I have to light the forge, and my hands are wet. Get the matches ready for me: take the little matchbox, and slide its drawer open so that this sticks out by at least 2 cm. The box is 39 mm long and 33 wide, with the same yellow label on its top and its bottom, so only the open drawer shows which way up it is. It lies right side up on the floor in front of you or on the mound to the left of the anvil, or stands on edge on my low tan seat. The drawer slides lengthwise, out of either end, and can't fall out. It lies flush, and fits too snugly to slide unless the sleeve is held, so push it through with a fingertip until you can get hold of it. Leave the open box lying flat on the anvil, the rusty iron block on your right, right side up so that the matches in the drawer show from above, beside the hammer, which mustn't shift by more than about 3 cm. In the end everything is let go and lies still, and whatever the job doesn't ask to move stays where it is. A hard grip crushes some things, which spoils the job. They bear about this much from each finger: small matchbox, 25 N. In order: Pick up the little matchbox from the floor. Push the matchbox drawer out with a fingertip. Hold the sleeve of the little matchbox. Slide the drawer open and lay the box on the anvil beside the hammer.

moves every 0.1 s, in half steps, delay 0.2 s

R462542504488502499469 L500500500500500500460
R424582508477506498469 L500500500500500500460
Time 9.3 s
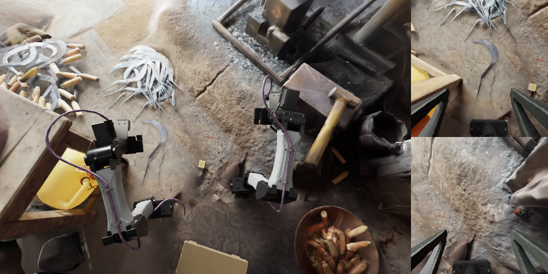C573 R574695335498587549600501503090 L429697306495589545600502506090

R389614505469508494484 L500500500500500500460
R389618502468518489500 L500500500500500500477
R391606496477526480500 L500500500500500500487
R388594489484530475500
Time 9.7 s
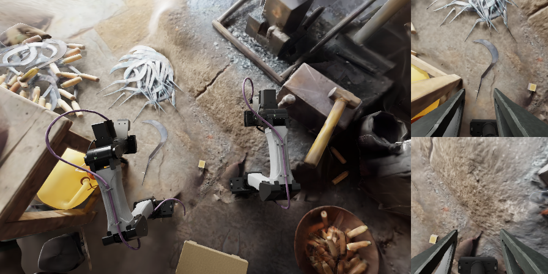C573 R556710335497594533600500509060 L429697306495589545600502506030

R386580472494530471500
R386572459503530470500
R392564437515532474500
R399560425524532478500
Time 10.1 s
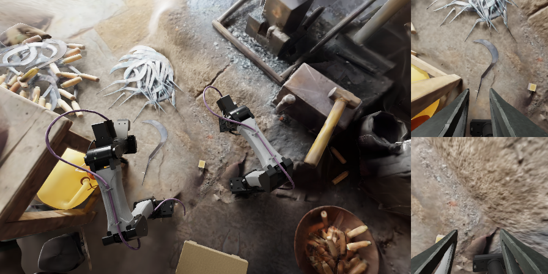C573 R533724330511596525599487508060 L429697306495589545600502506029

R414564411534534488500
R425566406541534496500
R441580401545534506500
R448586403545534516500
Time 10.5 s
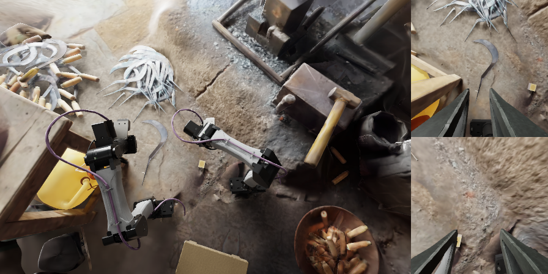C573 R513735314519592534598479501060 L429697306495589545600502506029

R464588415542532524500
R470582430537530530500
R480566450531528528500
R485554464525524526500
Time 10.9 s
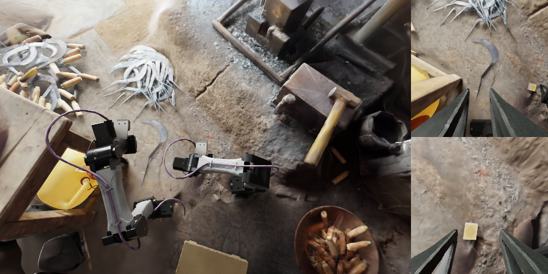C573 R505752294515587548599489490060 L429697306495589545600502506029

R492530487520518520500
R502514501516514509500
R507502510513510502500
R512498511511506498500
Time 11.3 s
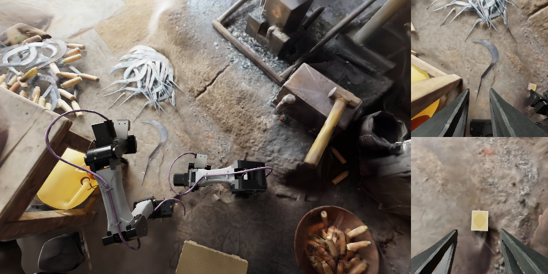C573 R502757289509585552598500483060 L429697306495589545600502506029

R514498511509502494500
R516498509508500493500
R515498506508500493500
R515500504505500494500
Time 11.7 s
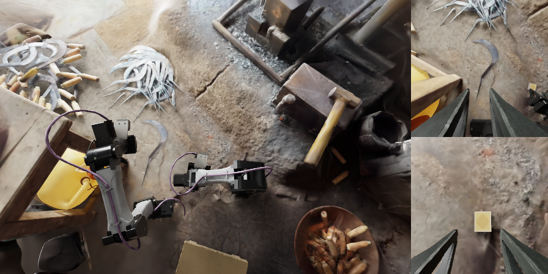C573 R501757290508584553598503480060 L429697306495589545600502506029

R513500502503500492500
R512502501500500493500
R507502500
R503500500
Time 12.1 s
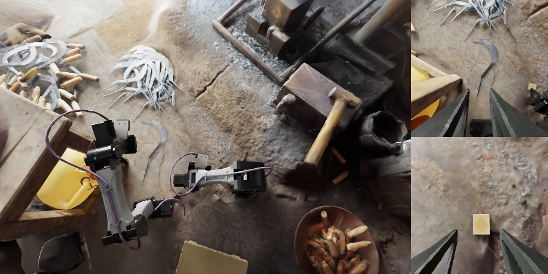C573 R503757290510583556598501480060 L429697306495589545600502506029

hold
hold
hold
hold
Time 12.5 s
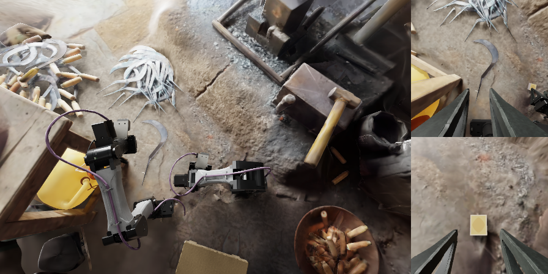C573 R503757290511582556598500480060 L429697306495589545600502506029

R499516504499500502491
R501530508499500502491
R500538510499500502495
R497538510
R492530511
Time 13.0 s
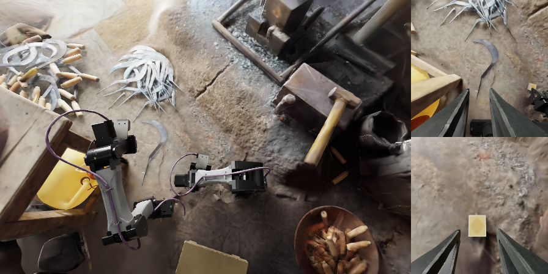C573 R505760291513582555598498480051 L429697306495589545600502506029

R490524510500500507500
R490522510501500506500
R491520508
R493522510
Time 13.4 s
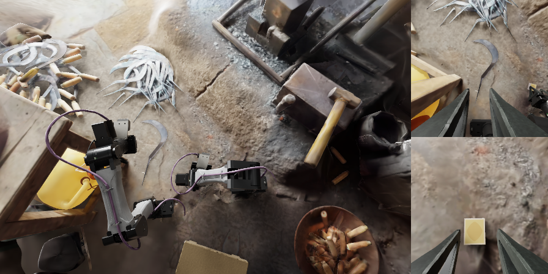C573 R505764292513582555598498479051 L429697306495589545600502506029

R494520511
R493514510
R492508507
R491504506
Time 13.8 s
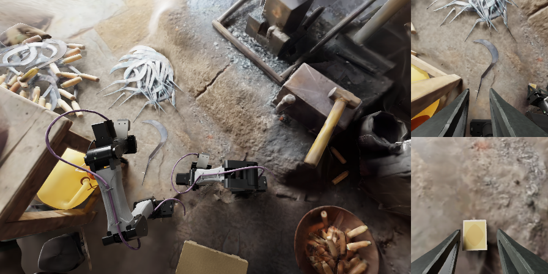C573 R505767292513582555598498479051 L429697306495589545600502506029

R494504505
R495502506
R496502505
R496502505
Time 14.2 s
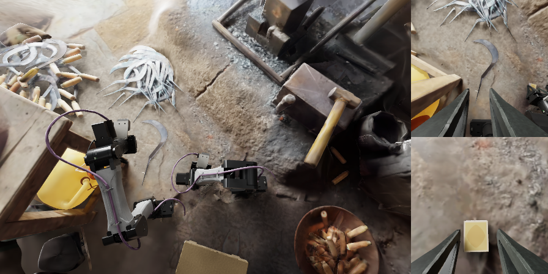C573 R505767292512583555598499479051 L429697306495589545600502506029

R498502503
hold
hold
hold
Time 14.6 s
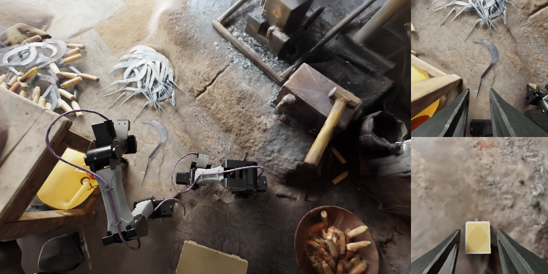C573 R504768293511582556598500480051 L429697306495589545600502506029

hold
R500500500500500500495
R500500500500500500495
R500500500500500500495
R500500500500500500495
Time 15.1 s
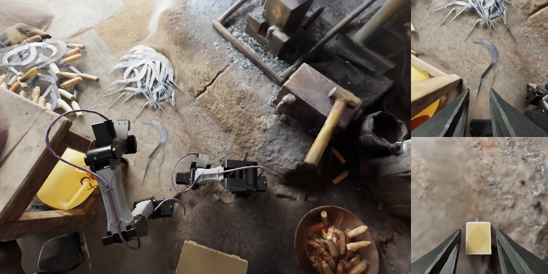C573 R504768293511582556598500480047 L429697306495589545600502506029

R500500500500500500495
R500500500500500500495
R500500500500500500495
R500500500500500500495
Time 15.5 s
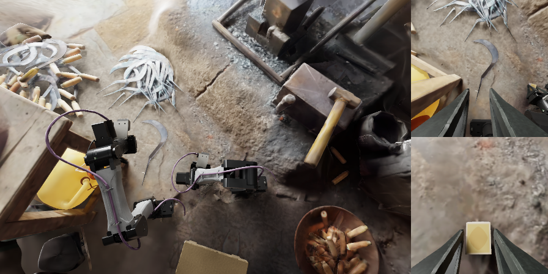C573 R504768293511582556598500480040 L429697306495589545600502506029

R500500500500500500495
R500500500500500500495
R500500500500500500495
R500500500500500500495
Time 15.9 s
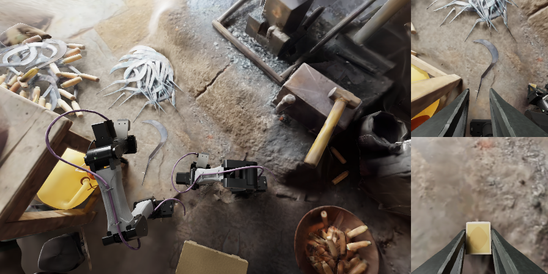C573 R504768293511582556598500480033 L429697306495589545600502506029

hold
hold
R502500501500500500508
R500500500
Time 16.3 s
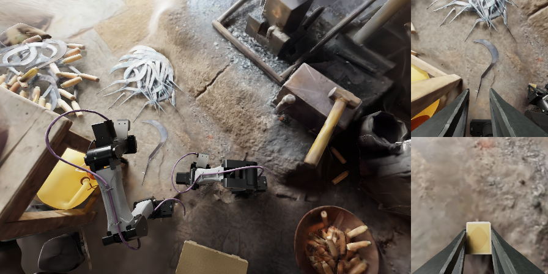C573 R504768293511582556598500480033 L429697306495589545600502506029

R500480503 L530508507501502488500
R500458507 L559516514503506480500
R496434515492492497500 L584524521504508468500
R492412521485484494500 L596522525506508462500
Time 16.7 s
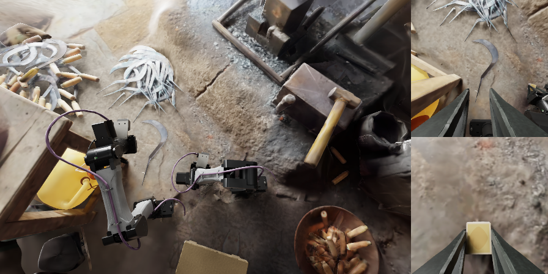C573 R505768293512582556598499480033 L431698306498590544600500506029

R483416522474468488500 L598516526510506460500
R486434515463454480500 L600510527513506460500
R494450508455440476500 L598508526512506457500
R494454505453432480500 L596502529512506457500
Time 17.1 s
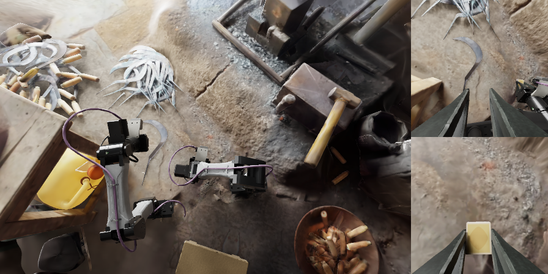C573 R503756300511585551599494488033 L445704309515589543599483500029

R491446506454426488500 L582498527514506455500
R485440506455424496500 L575496524515508454500
R484436508459420502500 L567494520514510451500
R484434508461418506500 L568488519514512451500
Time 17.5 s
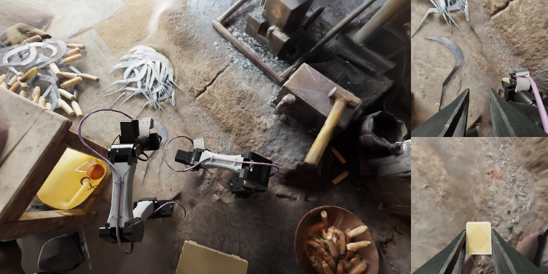C573 R505750305508594534596483523033 L458709312535582545593462497029

R486432509466414512500 L568484519516512449500
R486428512471412516500 L568484519516514449500
R486424512478412523500 L567484518516514449500
R485420514482412527500 L568480519517514450500
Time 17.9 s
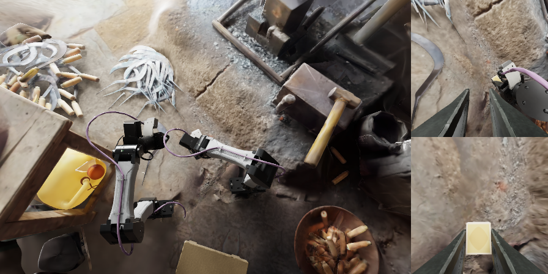C573 R507744310500598521584488553033 L465711314551573545584446494029

R485418514487410530500 L570478517517514450500
R485414514492410534500 L570476517518516449500
R483414512500410537500 L567474518518516449500
R484412511506412539500 L567472518518516449500
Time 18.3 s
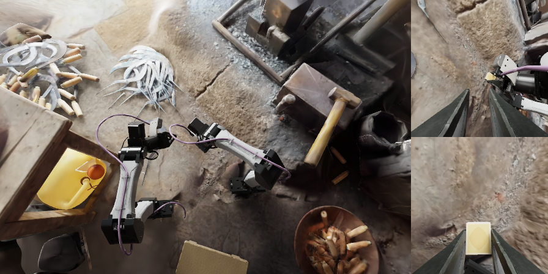C573 R510734317487599510556499583033 L474714316569557544568427488029

R481408508512412541500 L566470519518516449500
R478404509516414542500 L566472519517516448500
R474402505522416544500 L563470522516516449500
R472402504526418545500 L562466521517516450500
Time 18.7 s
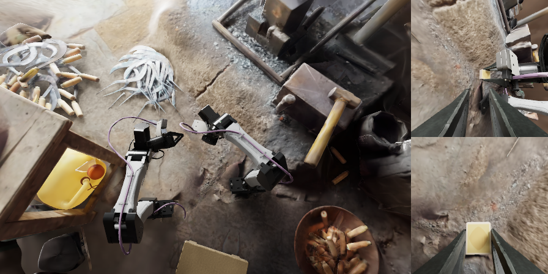C573 R512727322474596506527501596033 L482715318580541543551416484029

R468402499531420546500 L560456523520516450500
R467398498536422545500 L557452520522516451500
R464396495539422544500 L552450517522516454500
R463394492542424544500 L548448513522514457500
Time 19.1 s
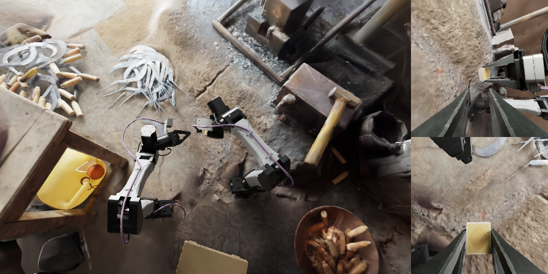C573 R512718326459591506494491599033 L490717322589521540530407482029

R466414489531444538500 L532448504523510470500
R470434483520462530500 L518450496520508480500
R473448480511476526500 L506454492518506489500
R476452482506484522500 L503470492515504494500
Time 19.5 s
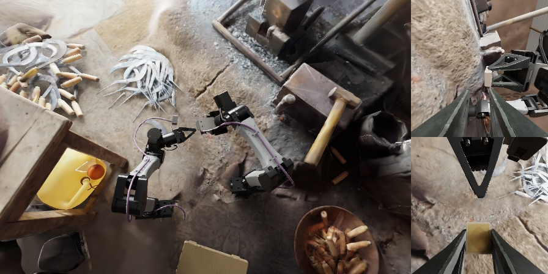C573 R510711327449586506470476592033 L496714324593505537515404477029

R476454485504488521500 L503482492510504497500
R478454486504492521500 L503488492507504498500
R482458487504494518500 L503492492504504498500
R486470489502496514500 L502496494
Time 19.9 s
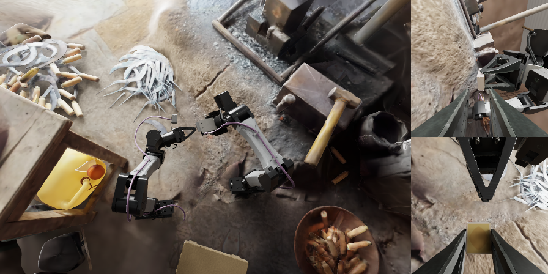C573 R509708326445583505466472590033 L496710324593501536512405472029

R489484494500496510500 L502500497
R491498498
R496504502
R498504503
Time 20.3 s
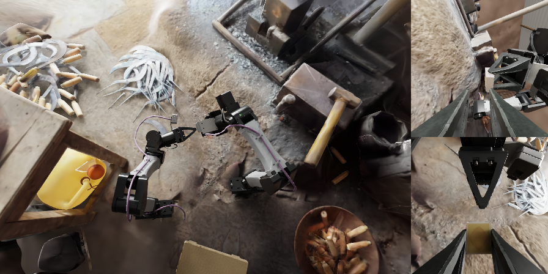C573 R507705325440580504466469589033 L496709323594500535511405470029

R499506504
R499506504
R499506504
R500506503
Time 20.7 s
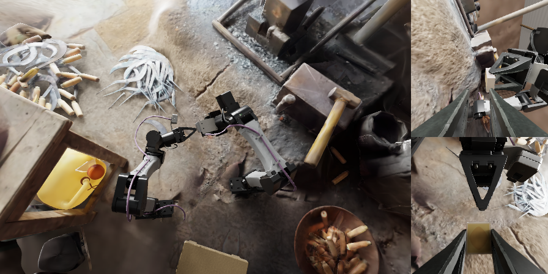C573 R507704325439579504466469589033 L496709323594500535511405470029

R500506503
R502506501
R502506501
R502506501
R502504501
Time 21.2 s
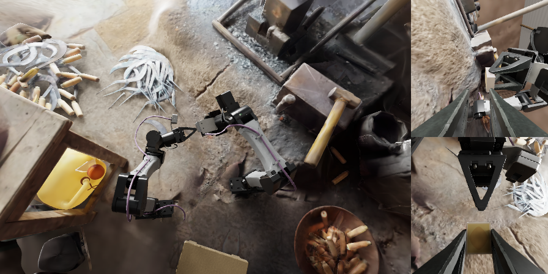C573 R507705325439579504466469589033 L496710323594500535511405470029

R502504501
R502504501
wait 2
L507500498
L512500497
L516498495
L514496501
L514496505
L513496510
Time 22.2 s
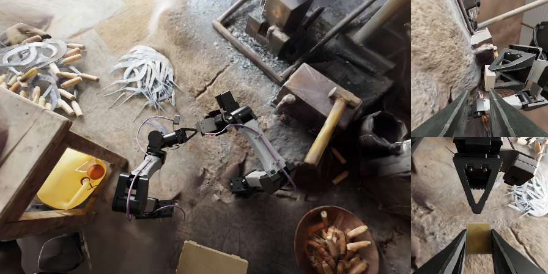C573 R507705325440580504466469589033 L499710322594500533510405471029

L507494510
L502494511
L499490512506496499500
L500490510506496499500
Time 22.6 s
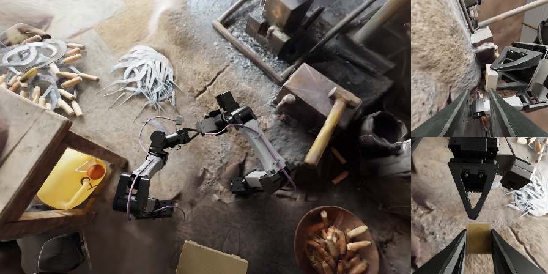C573 R507705325440580504466470589033 L501711322594501533511404473029

L500488510506496499500
L498486509506496499500
L500486507506498499500
L500486507506498499500
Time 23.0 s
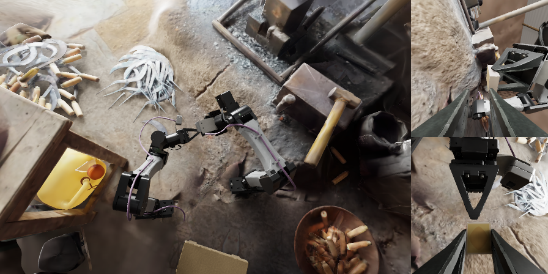C573 R507705325440580504466470589033 L501711322594501534511404473029

L499488504
L499492502
L500496500
L500496500
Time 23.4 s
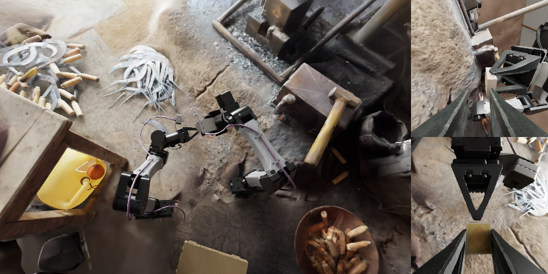C573 R507705325440580504466470589033 L501710323594501535511405472029

L500496500
L500496500
L500496500
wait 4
L503498502
L508498506
L511498508
L514504508
L514510508
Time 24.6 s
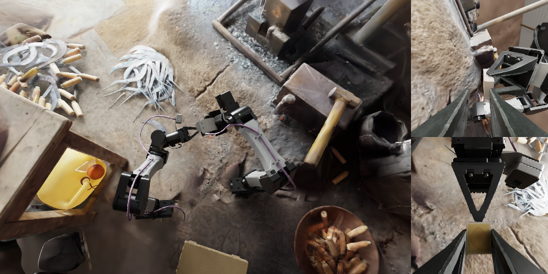C573 R507705325440580504466470589033 L502708324594499535510405469029

L517510508
R496498495 L520510507
R496498495 L521510506
R493498492 L522508504
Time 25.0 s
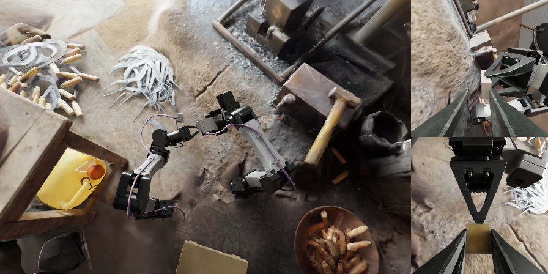C573 R508706326441581506467469589033 L503709325593499536511405469029

R492496491 L524506505
R490496490 L522506504
R488494489496496505500 L500500500500500500500
R486494485496494505500 L500500500
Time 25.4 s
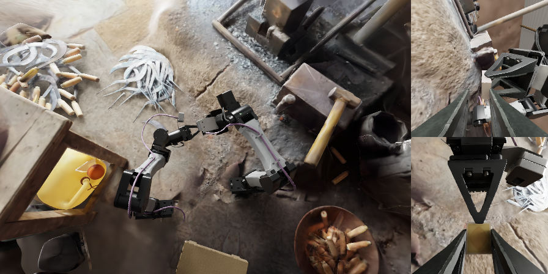C573 R509706327443582508468469590033 L504709326593500536511405470029

R486494485495494506500
R486494485495494506500
R486494485495494506500 L496502495
R485494486496494505500 L492504491500502500500
R487494488496496505500 L492504491
R488494486496496505500 L488506489497502500500
R491494488496496505500 L485508486
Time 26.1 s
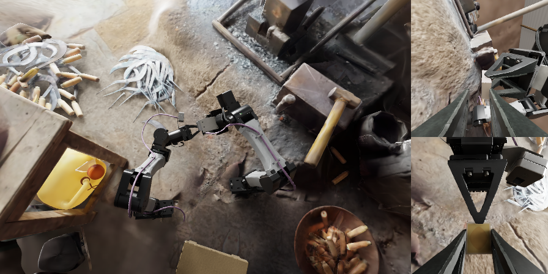C573 R509706327443581508467469589033 L503709326594499535511405469029

R493494490496498505500 L485510486496502499500
R494496491496498505500 L490510487
R498496496 L496512489
L496512492493502500500
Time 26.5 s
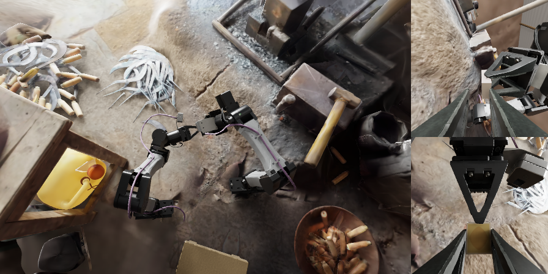C573 R508705326441580506466469589033 L502708325594498534510406467029

L496514495492500501500
L496514495492500501500
L496514495492500501500
L498514496492500501500
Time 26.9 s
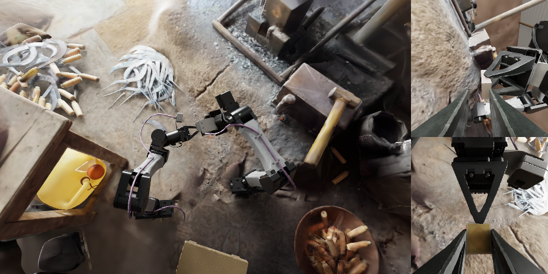C573 R507705325440580505466470589033 L502708324594498534510406467029

L500512497492500501500
R504500505 L501510498494500501500
R510504513505506494500 L500504500
R512504514505506494500
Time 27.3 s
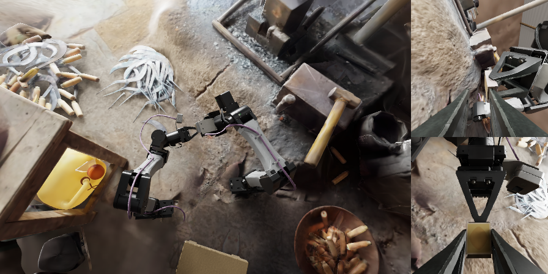C573 R506705324438579502465471589033 L502710324594499534510405470029

R512504514505506494500
R512504514505506494500
R510504513505506494500
R507502510504504495500
R507500508
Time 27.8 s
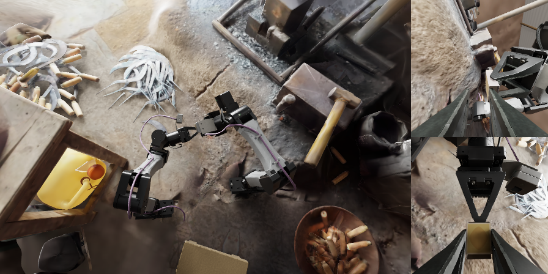C573 R506705324439579503466471589033 L502710324594500534510405471029

R504500505 L500496500
R502498504 L500496500
L500496500
L500496500
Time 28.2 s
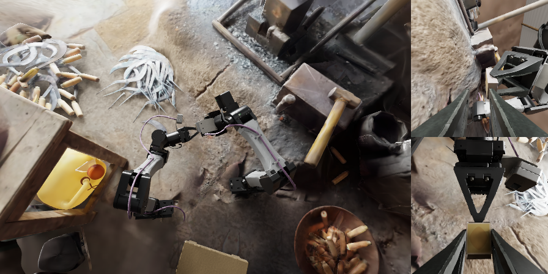C573 R507706325441580504466470589033 L502711324594500534511405472029

L500496500
L500496500
hold
hold
hold
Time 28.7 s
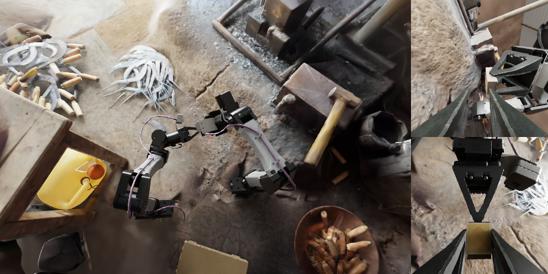C573 R507705325440580504466470589033 L502710324594500534510405471029

hold
hold
hold
L504502501
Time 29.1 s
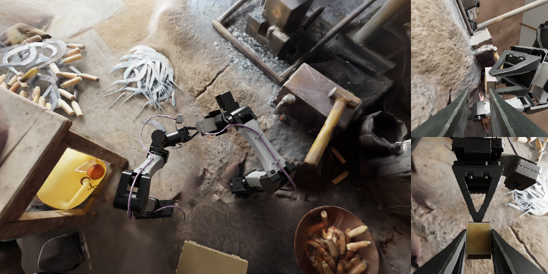C573 R507705325440580505466470589033 L502710324594499534510405470029

L509502502498502499500
L512502504
L514502505
L517504508
L517502510
L517500510
L518496513
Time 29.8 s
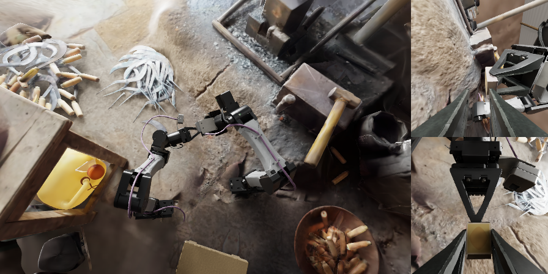C573 R507705325440580505466470589033 L503711323594500533510405470029

L518496513
L520496513
L517496510
L514496508
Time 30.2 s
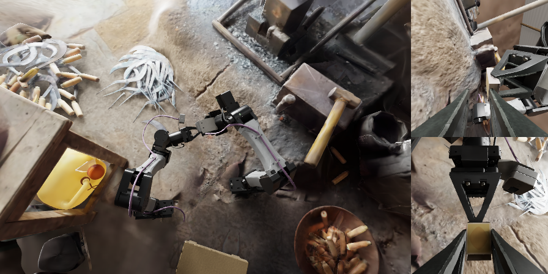C573 R508705325441580505467470589033 L505711324594499534510405470029

L511496508
L510498507
L511496506
L506498505
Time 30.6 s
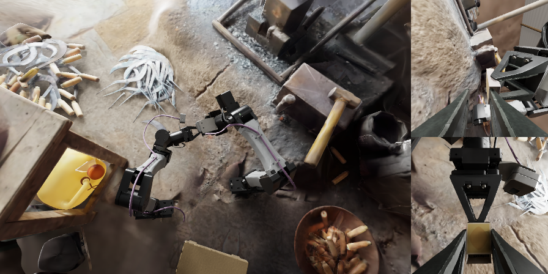C573 R508705325441580505467470589033 L505710325594499534510405470029

L504500501
hold
hold
hold
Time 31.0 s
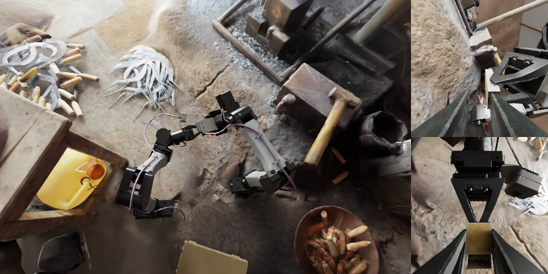C573 R508705325441580505467470589033 L506710325594499534510405470029

L488500496
L476498489
L464500485
L457500480
L460494477
L465490476
L478482476
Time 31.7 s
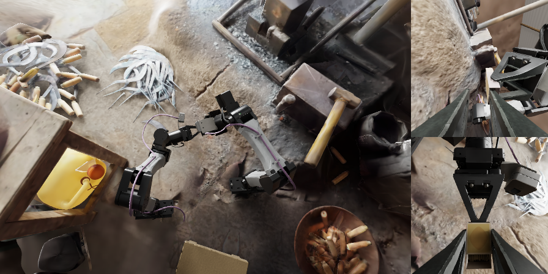C573 R507705325440580504467470589033 L502710325594499534510405471029

L487478478
L494480481
L498484486
L503490490
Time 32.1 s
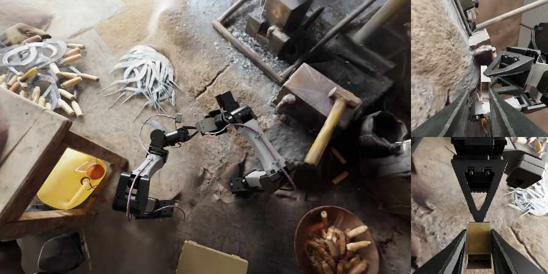C573 R507705325440580504467470589033 L501707323594499534509405471029

L502490494
L502488494
L498486496
L494484498
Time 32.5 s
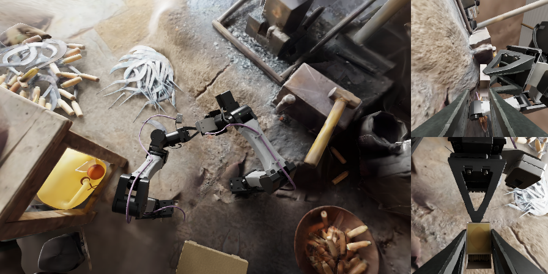C573 R507705325440580504467470589033 L502708322595500532510404473029

L494484498
L494482498506496499500
L494484498
L496488499
L497498500
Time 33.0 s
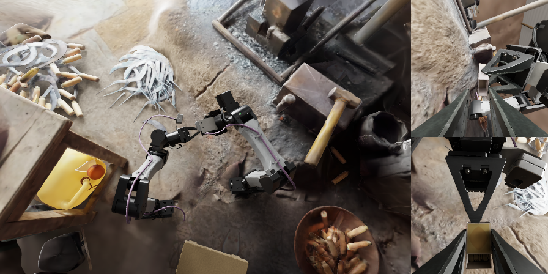C573 R507705326440580504467470589033 L502706322594500533510405472029

L499504502
L499504502
L498504499
L498504499
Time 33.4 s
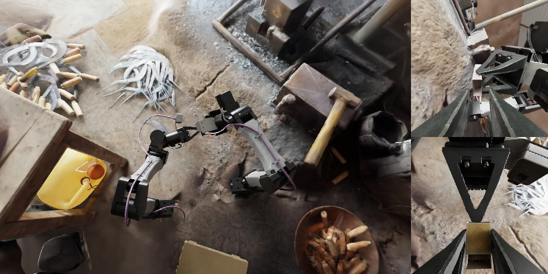C573 R507705326440580505467470589033 L502705322594499534510405471029

L501504498
L501504498
L501504498
L498504499
L498504499
L498504499
L501504498
L501504498
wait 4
L506502502
L512502504
L512500507499502502500
L517500508
L519500512
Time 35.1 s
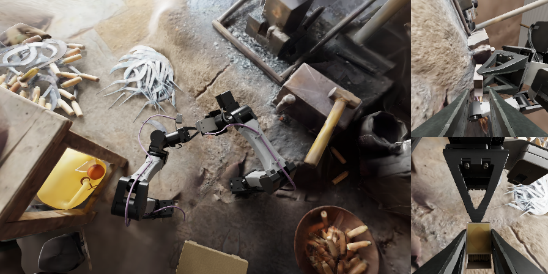C573 R507705325440580505467470589033 L502706322594500534510405471029

L518496513
L520496517
L518496519
L520496517
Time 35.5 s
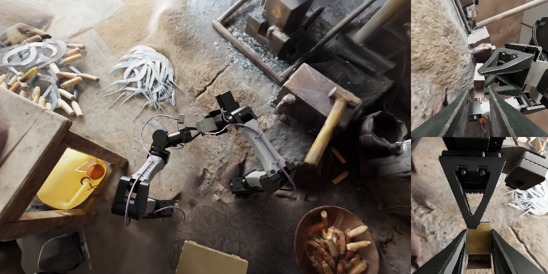C573 R507705325440580505467470589033 L504706322594500533510405472029

L514494515
L508494513
L506494512
L506494512
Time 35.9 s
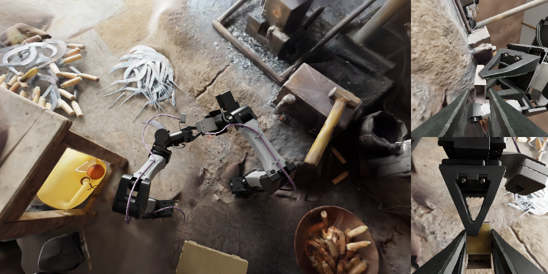C573 R507705325440580505467470589033 L506706323594501533510405472029

L506494512
L506496509
L504498505
hold
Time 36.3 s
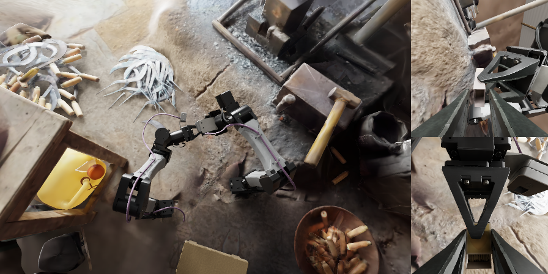C573 R507705325440580505467470589033 L506706324594500533510405471029

hold
L500500500502502501495
L500500500502502501495
L501500498502502501495
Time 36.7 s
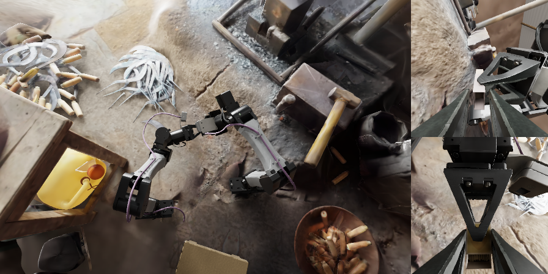C573 R507705325440580505467470589033 L507706324594500533510405471026

L500502497500500500495
L500502497500500500495
L500500497500500500495
L500502497500502500495
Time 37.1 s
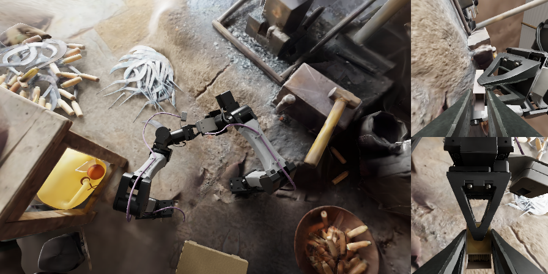C573 R507705325440580505467470589033 L507706325594500533511405471019

L500500497500502500495
L500500497500500500495
hold
hold
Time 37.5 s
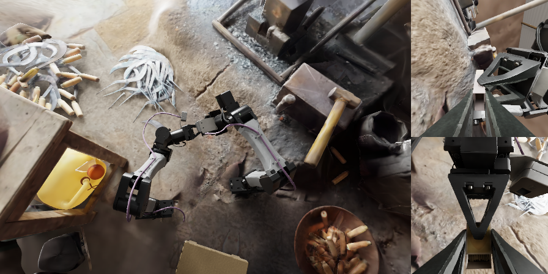C573 R507705325440580505467470589033 L507706325594500533511405471014

hold
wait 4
R500502500500500500514
R500502500500500500512
R500500500500500500506
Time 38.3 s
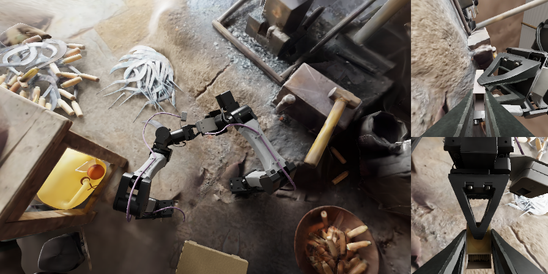C573 R507705325440580505467470589038 L507706324594500533511405471014

hold
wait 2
R510500503498498506500
R521502508496496512500
R518502506496496512500
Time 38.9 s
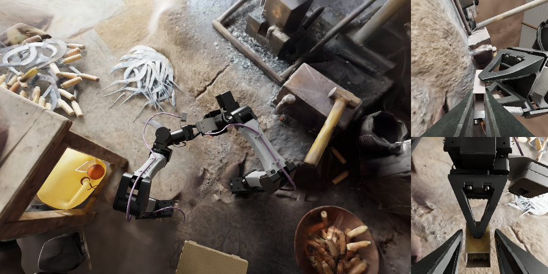C573 R507705326440580505466470589045 L507706324594501533511405471014

R518500503495492514500
R512498497494490515500
R512498497494490515500
R508502496492492511500
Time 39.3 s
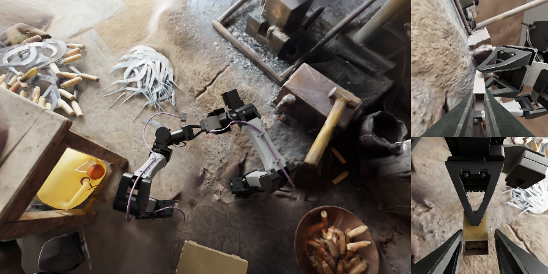C573 R512705328436577504468469589045 L507706324594501533511405471014

R505502494492490511500
R506504495490490513500
R510506500490492513500
R510508500489492512500
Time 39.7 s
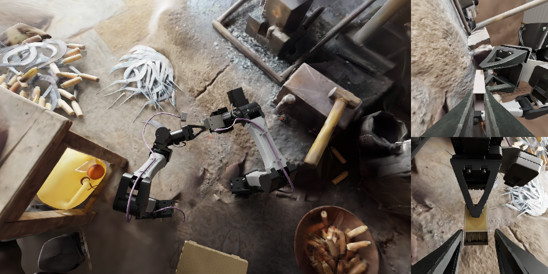C573 R514704328432574502467467589045 L507706324594500533511405471014

R504510498488492509500
R498510496490494507500
R494508495491496506500
R495506496491498506500
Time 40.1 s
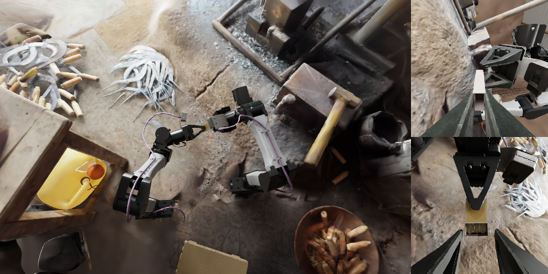C573 R516704329430571500467467588045 L507706324594500533511405471014

R495508496492498504500
R497508498490498503500
R497510498492498501500
R498508499494500501500
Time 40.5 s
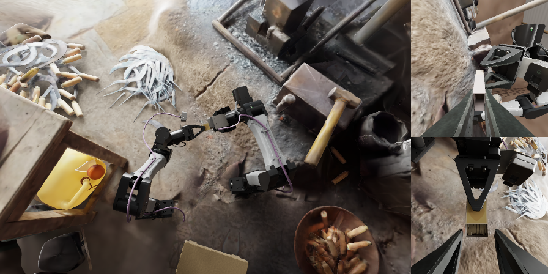C573 R515704329429570499466467588045 L507706324594500533511405471014

hold
hold
hold
hold
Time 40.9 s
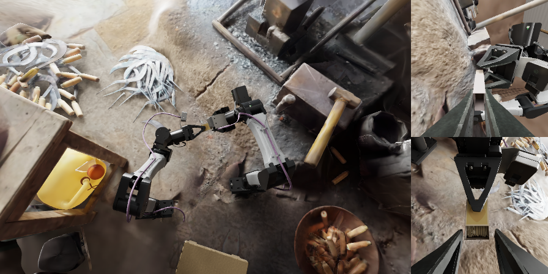C573 R515706329429570497466469589045 L507706324594500533511405471014

R500498500500500500495
R500498500500500500495
R500498500500500500495
R500498500500500500495
R500498500500500500495
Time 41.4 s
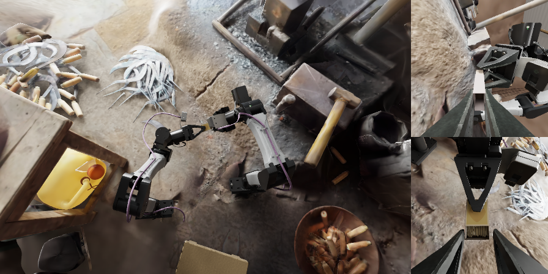C573 R515706329429570497466469589038 L507706324594500533511405471014

R500498500500500500495
R500498500500500500495
R502498501500500500495
R500498503502500501495
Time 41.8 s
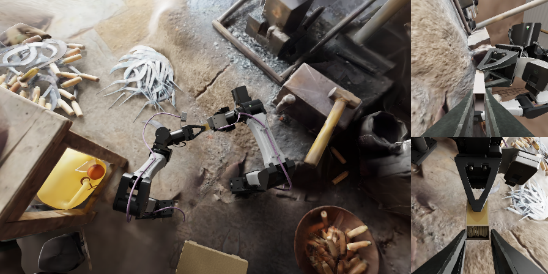C573 R515706329429570496466470589032 L507706324594500533511405471014

R500498503502500501495
R499498502502500501495
hold
hold
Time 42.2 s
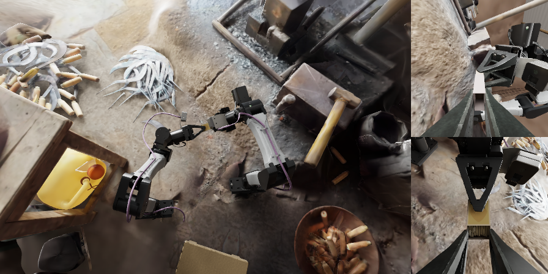C573 R515706328429570496466471589029 L507706324594500533511405471014

R505498504502500501508
R511498506
R515498506
R515498506
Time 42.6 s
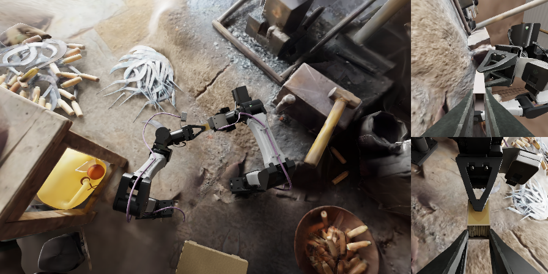C573 R516706328429570496466470589029 L507706324594500533511405471014

R508498506
R504498505
R499498504
R499498504
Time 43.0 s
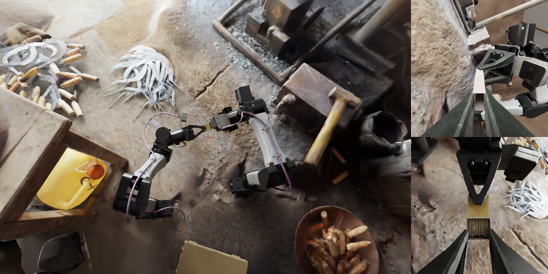C573 R518706329428570497467470589029 L507706324594500533511405470014

R498498506
R498498506
R498498506
R499498504
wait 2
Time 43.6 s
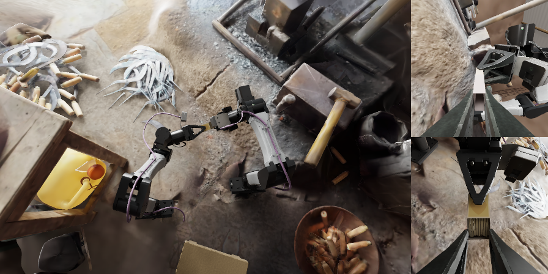C573 R518706329428570496466470589029 L507706324594500533511405470014

hold
L500502500498502499523
L500502500498502499523
L500502500500502500513
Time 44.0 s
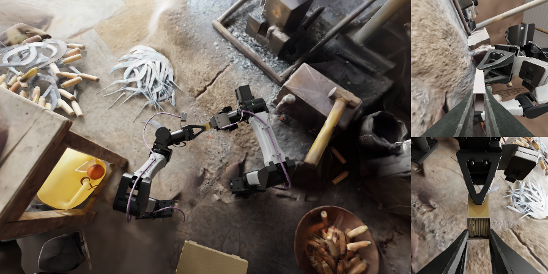C573 R518705329428570497466470589029 L507706324594500533511405471029

hold
hold
hold
R516500505498504499500 L490502497
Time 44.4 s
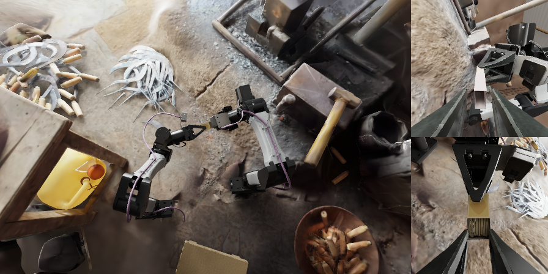C573 R518705330428570497466469589029 L507706324595500533510405471036

R534496511497508500500 L478502493
R563484520496524502500 L466504489
R579472522494538505500 L460500487
R588460519492550507500 L459490484
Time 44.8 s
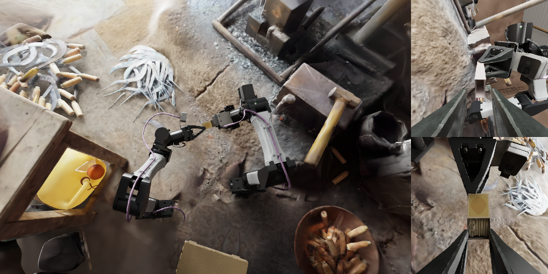C573 R523705333428569502472469591029 L505707323595501532511405472036

R589448514493558510500 L463486482
R589440512492562511500 L463488482
R588438513490566513500 L463492482
R588442516489566512500 L474492485
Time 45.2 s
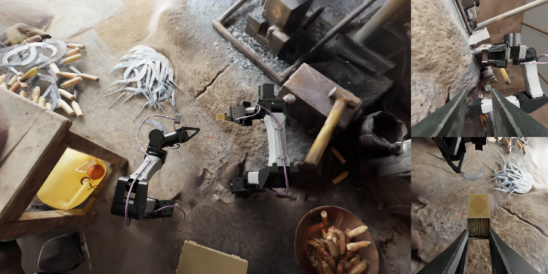C573 R541698339430567525506470595029 L498707321594501533511405471036

R588446516488568513500 L486492489
R590446517488568513500 L495492494
R591448518488570513500 L496494495
R592446521489570512500 L495494496
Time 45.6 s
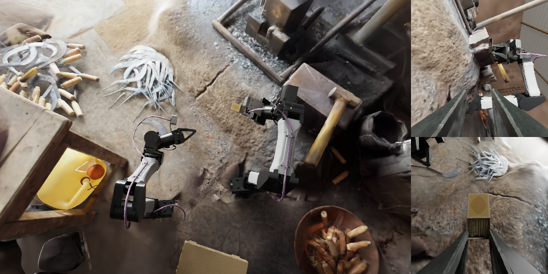C573 R557691342438564545541477588029 L496706320595500532510405471036

R595450524490572510500 L496496499
R601452525491574508500 L497496500
R606456529488576509500
R610456533488576509500
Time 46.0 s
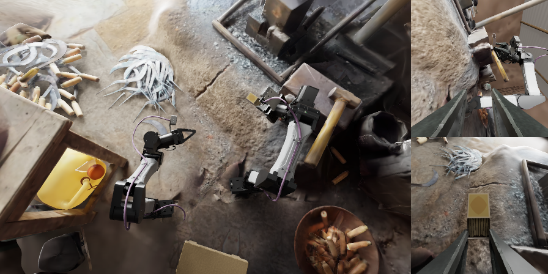C573 R571682345453563562570484570029 L495706320595500532510405470036

R612460537488576509500
R614470538488578509500
R614476538488580509500
R607482537490582507500
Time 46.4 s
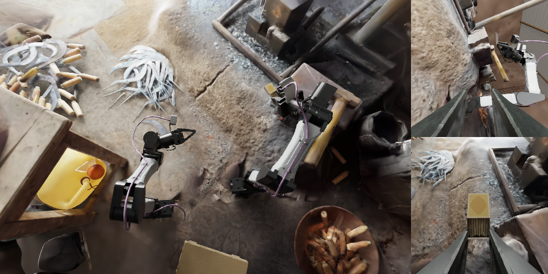C573 R584676349470564571588490546029 L495706320595500532510405470036

R600488537491582506500
R595494536491584506500
R595494536492584504500
R593494540495584504500
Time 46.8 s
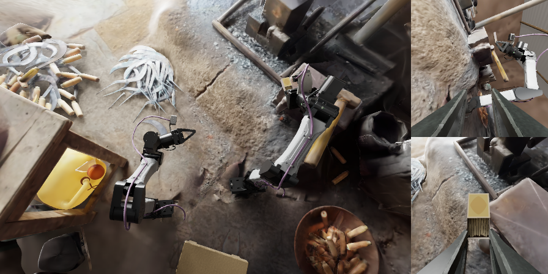C573 R598675354496569572600499507029 L495706320595500532510405470036

R591496538496584502500
R585496534497578500500
R577492528498572499500
R556490515501552496500
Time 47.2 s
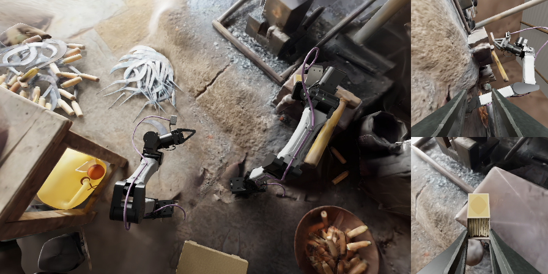C573 R607676360515573567597502477029 L495706320595500532510405470036

R536492502501536496500
R521492496501522496500
R514490498502514494500
R512488501503510492500
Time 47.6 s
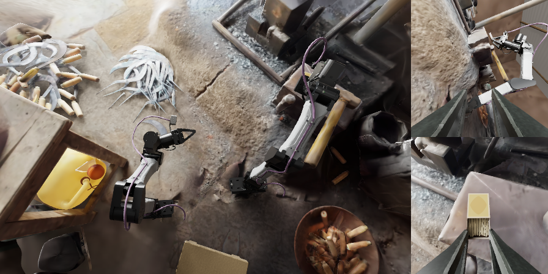C573 R612676362525574562591503460029 L495706320595500532510405470036

R510490503502510491500
R509490502503508492500
R508490503502504494500
R508492503
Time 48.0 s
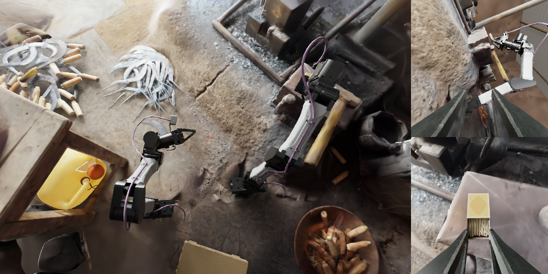C573 R613676361528574561590502456029 L495706320595500532510405470036

R505492504
R502494504
R500496503
hold
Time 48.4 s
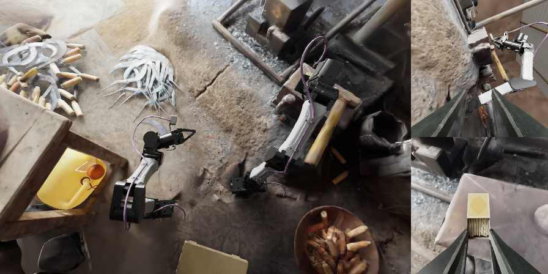C573 R614675361530573561589500455029 L495706320595500532510405470036

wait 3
R500508500
R498512499
R498518496
R494520491
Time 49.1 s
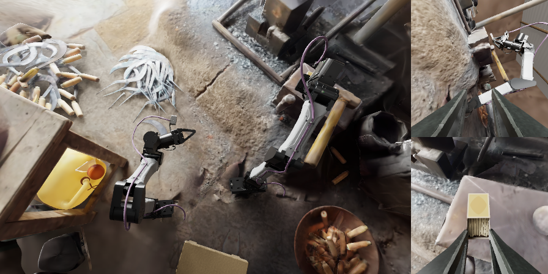C573 R614675362531572562589500455029 L495706320595500532510405470036

R492512487
R490500483
R490496483507500498500
R492498484507500498500
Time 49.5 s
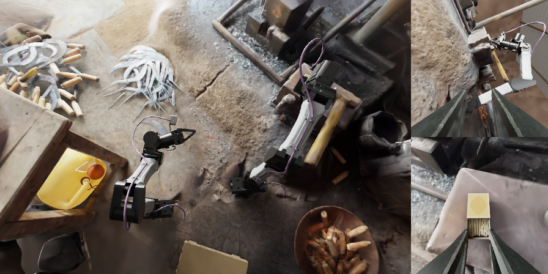C573 R614681362530575560589500455029 L495706320595500532510405470036

R491502486
R492504487
R492508487
R491512486
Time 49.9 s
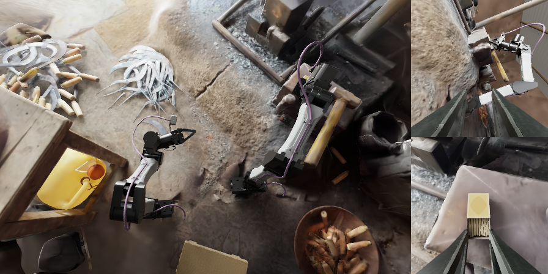C573 R614681361531573562589500455029 L495706320595500532510405470036

R490516483
R489520482
R489524482
R488528479495500504500
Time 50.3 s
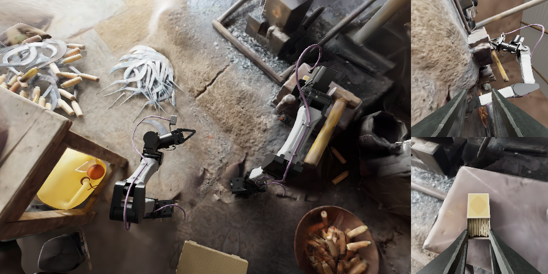C573 R613682361532570563589500455029 L495706320595500532510405470036

R500500500500500500500
hold
hold
R498506496
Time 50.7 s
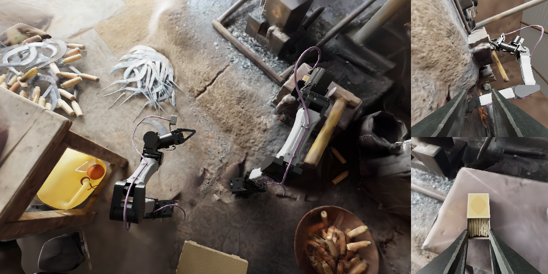C573 R614682362533569565589500455029 L495706320595500532510405470036

R498508493
R498506493
R496506495
R498504496
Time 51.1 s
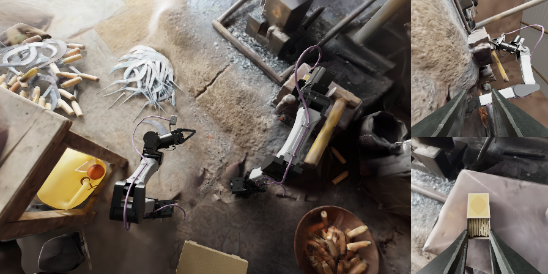C573 R614682361532569565589500455029 L495706320595500532510405470036

hold
hold
hold
R500500500501500498527
R500500500501500498527
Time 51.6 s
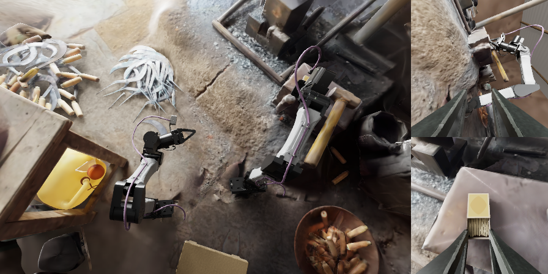C573 R613682361532570564589500455029 L495706320595500532510405470036

R500500500501500498515
hold
hold
hold
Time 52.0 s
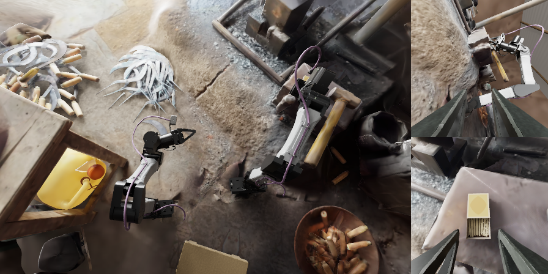C573 R613682361532570564589500455055 L495706320595500532510405470036

R494482491507500498500
R490468480511500496500
R486452472515500494500
R484438471519500492500
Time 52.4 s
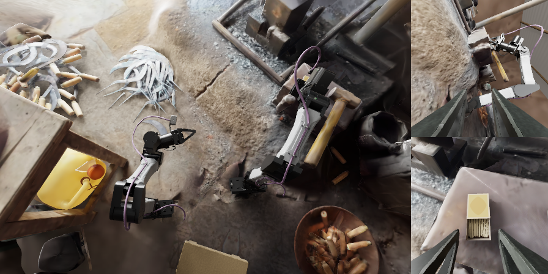C573 R613682360532569564589500455055 L495706320595500532510405470036

R488434473520500490500
R488440476520500490500
R492460484513500492500
R496476495508500496500
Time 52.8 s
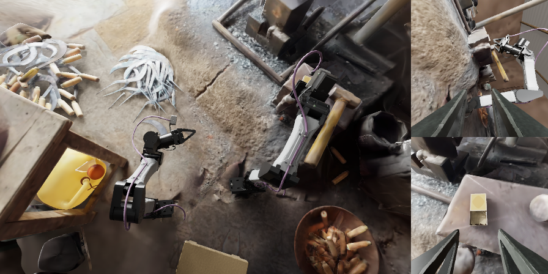C573 R610673355535561571589500455055 L495706320595500532510405470036

R500488500
R502492504
R502492504
R502492504
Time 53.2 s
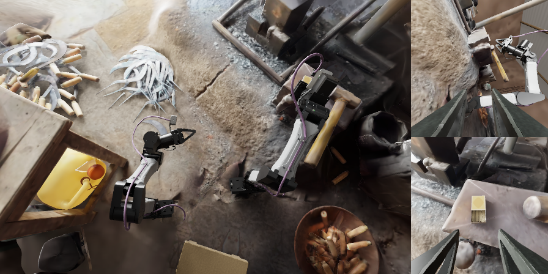C573 R610672354536560572589500455055 L495706320595500532510405470036

R500492503
R500494503
R500494503
R502496501
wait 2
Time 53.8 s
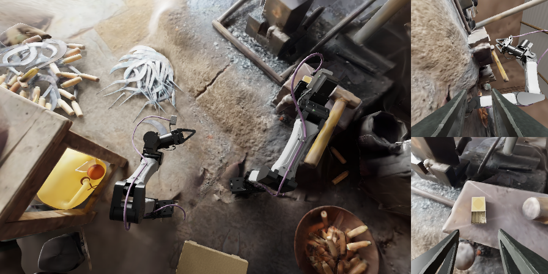C573 R610671355536559572589500455055 L495706320595500532510405470036

hold
hold
hold
hold
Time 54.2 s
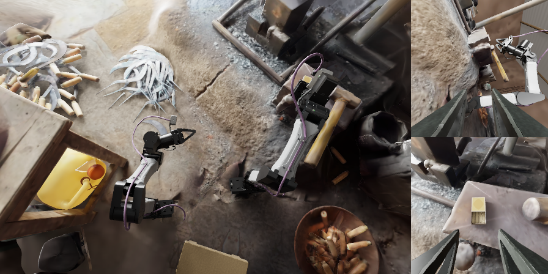C573 R610671355536559572589500455055 L495706320595500532510405470036

hold
hold
hold
hold
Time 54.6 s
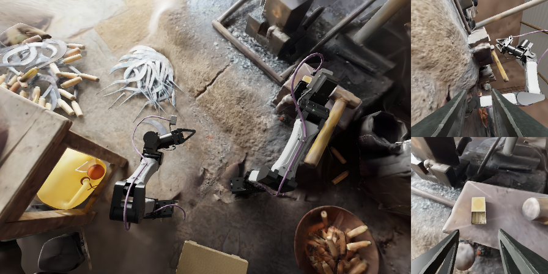C573 R610671355536559572589500455055 L495706320595500532510405470036

hold
hold
hold
hold
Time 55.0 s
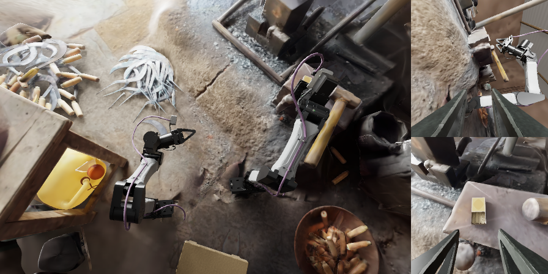C573 R610671355536559572589500455055 L495706320595500532510405470036

done
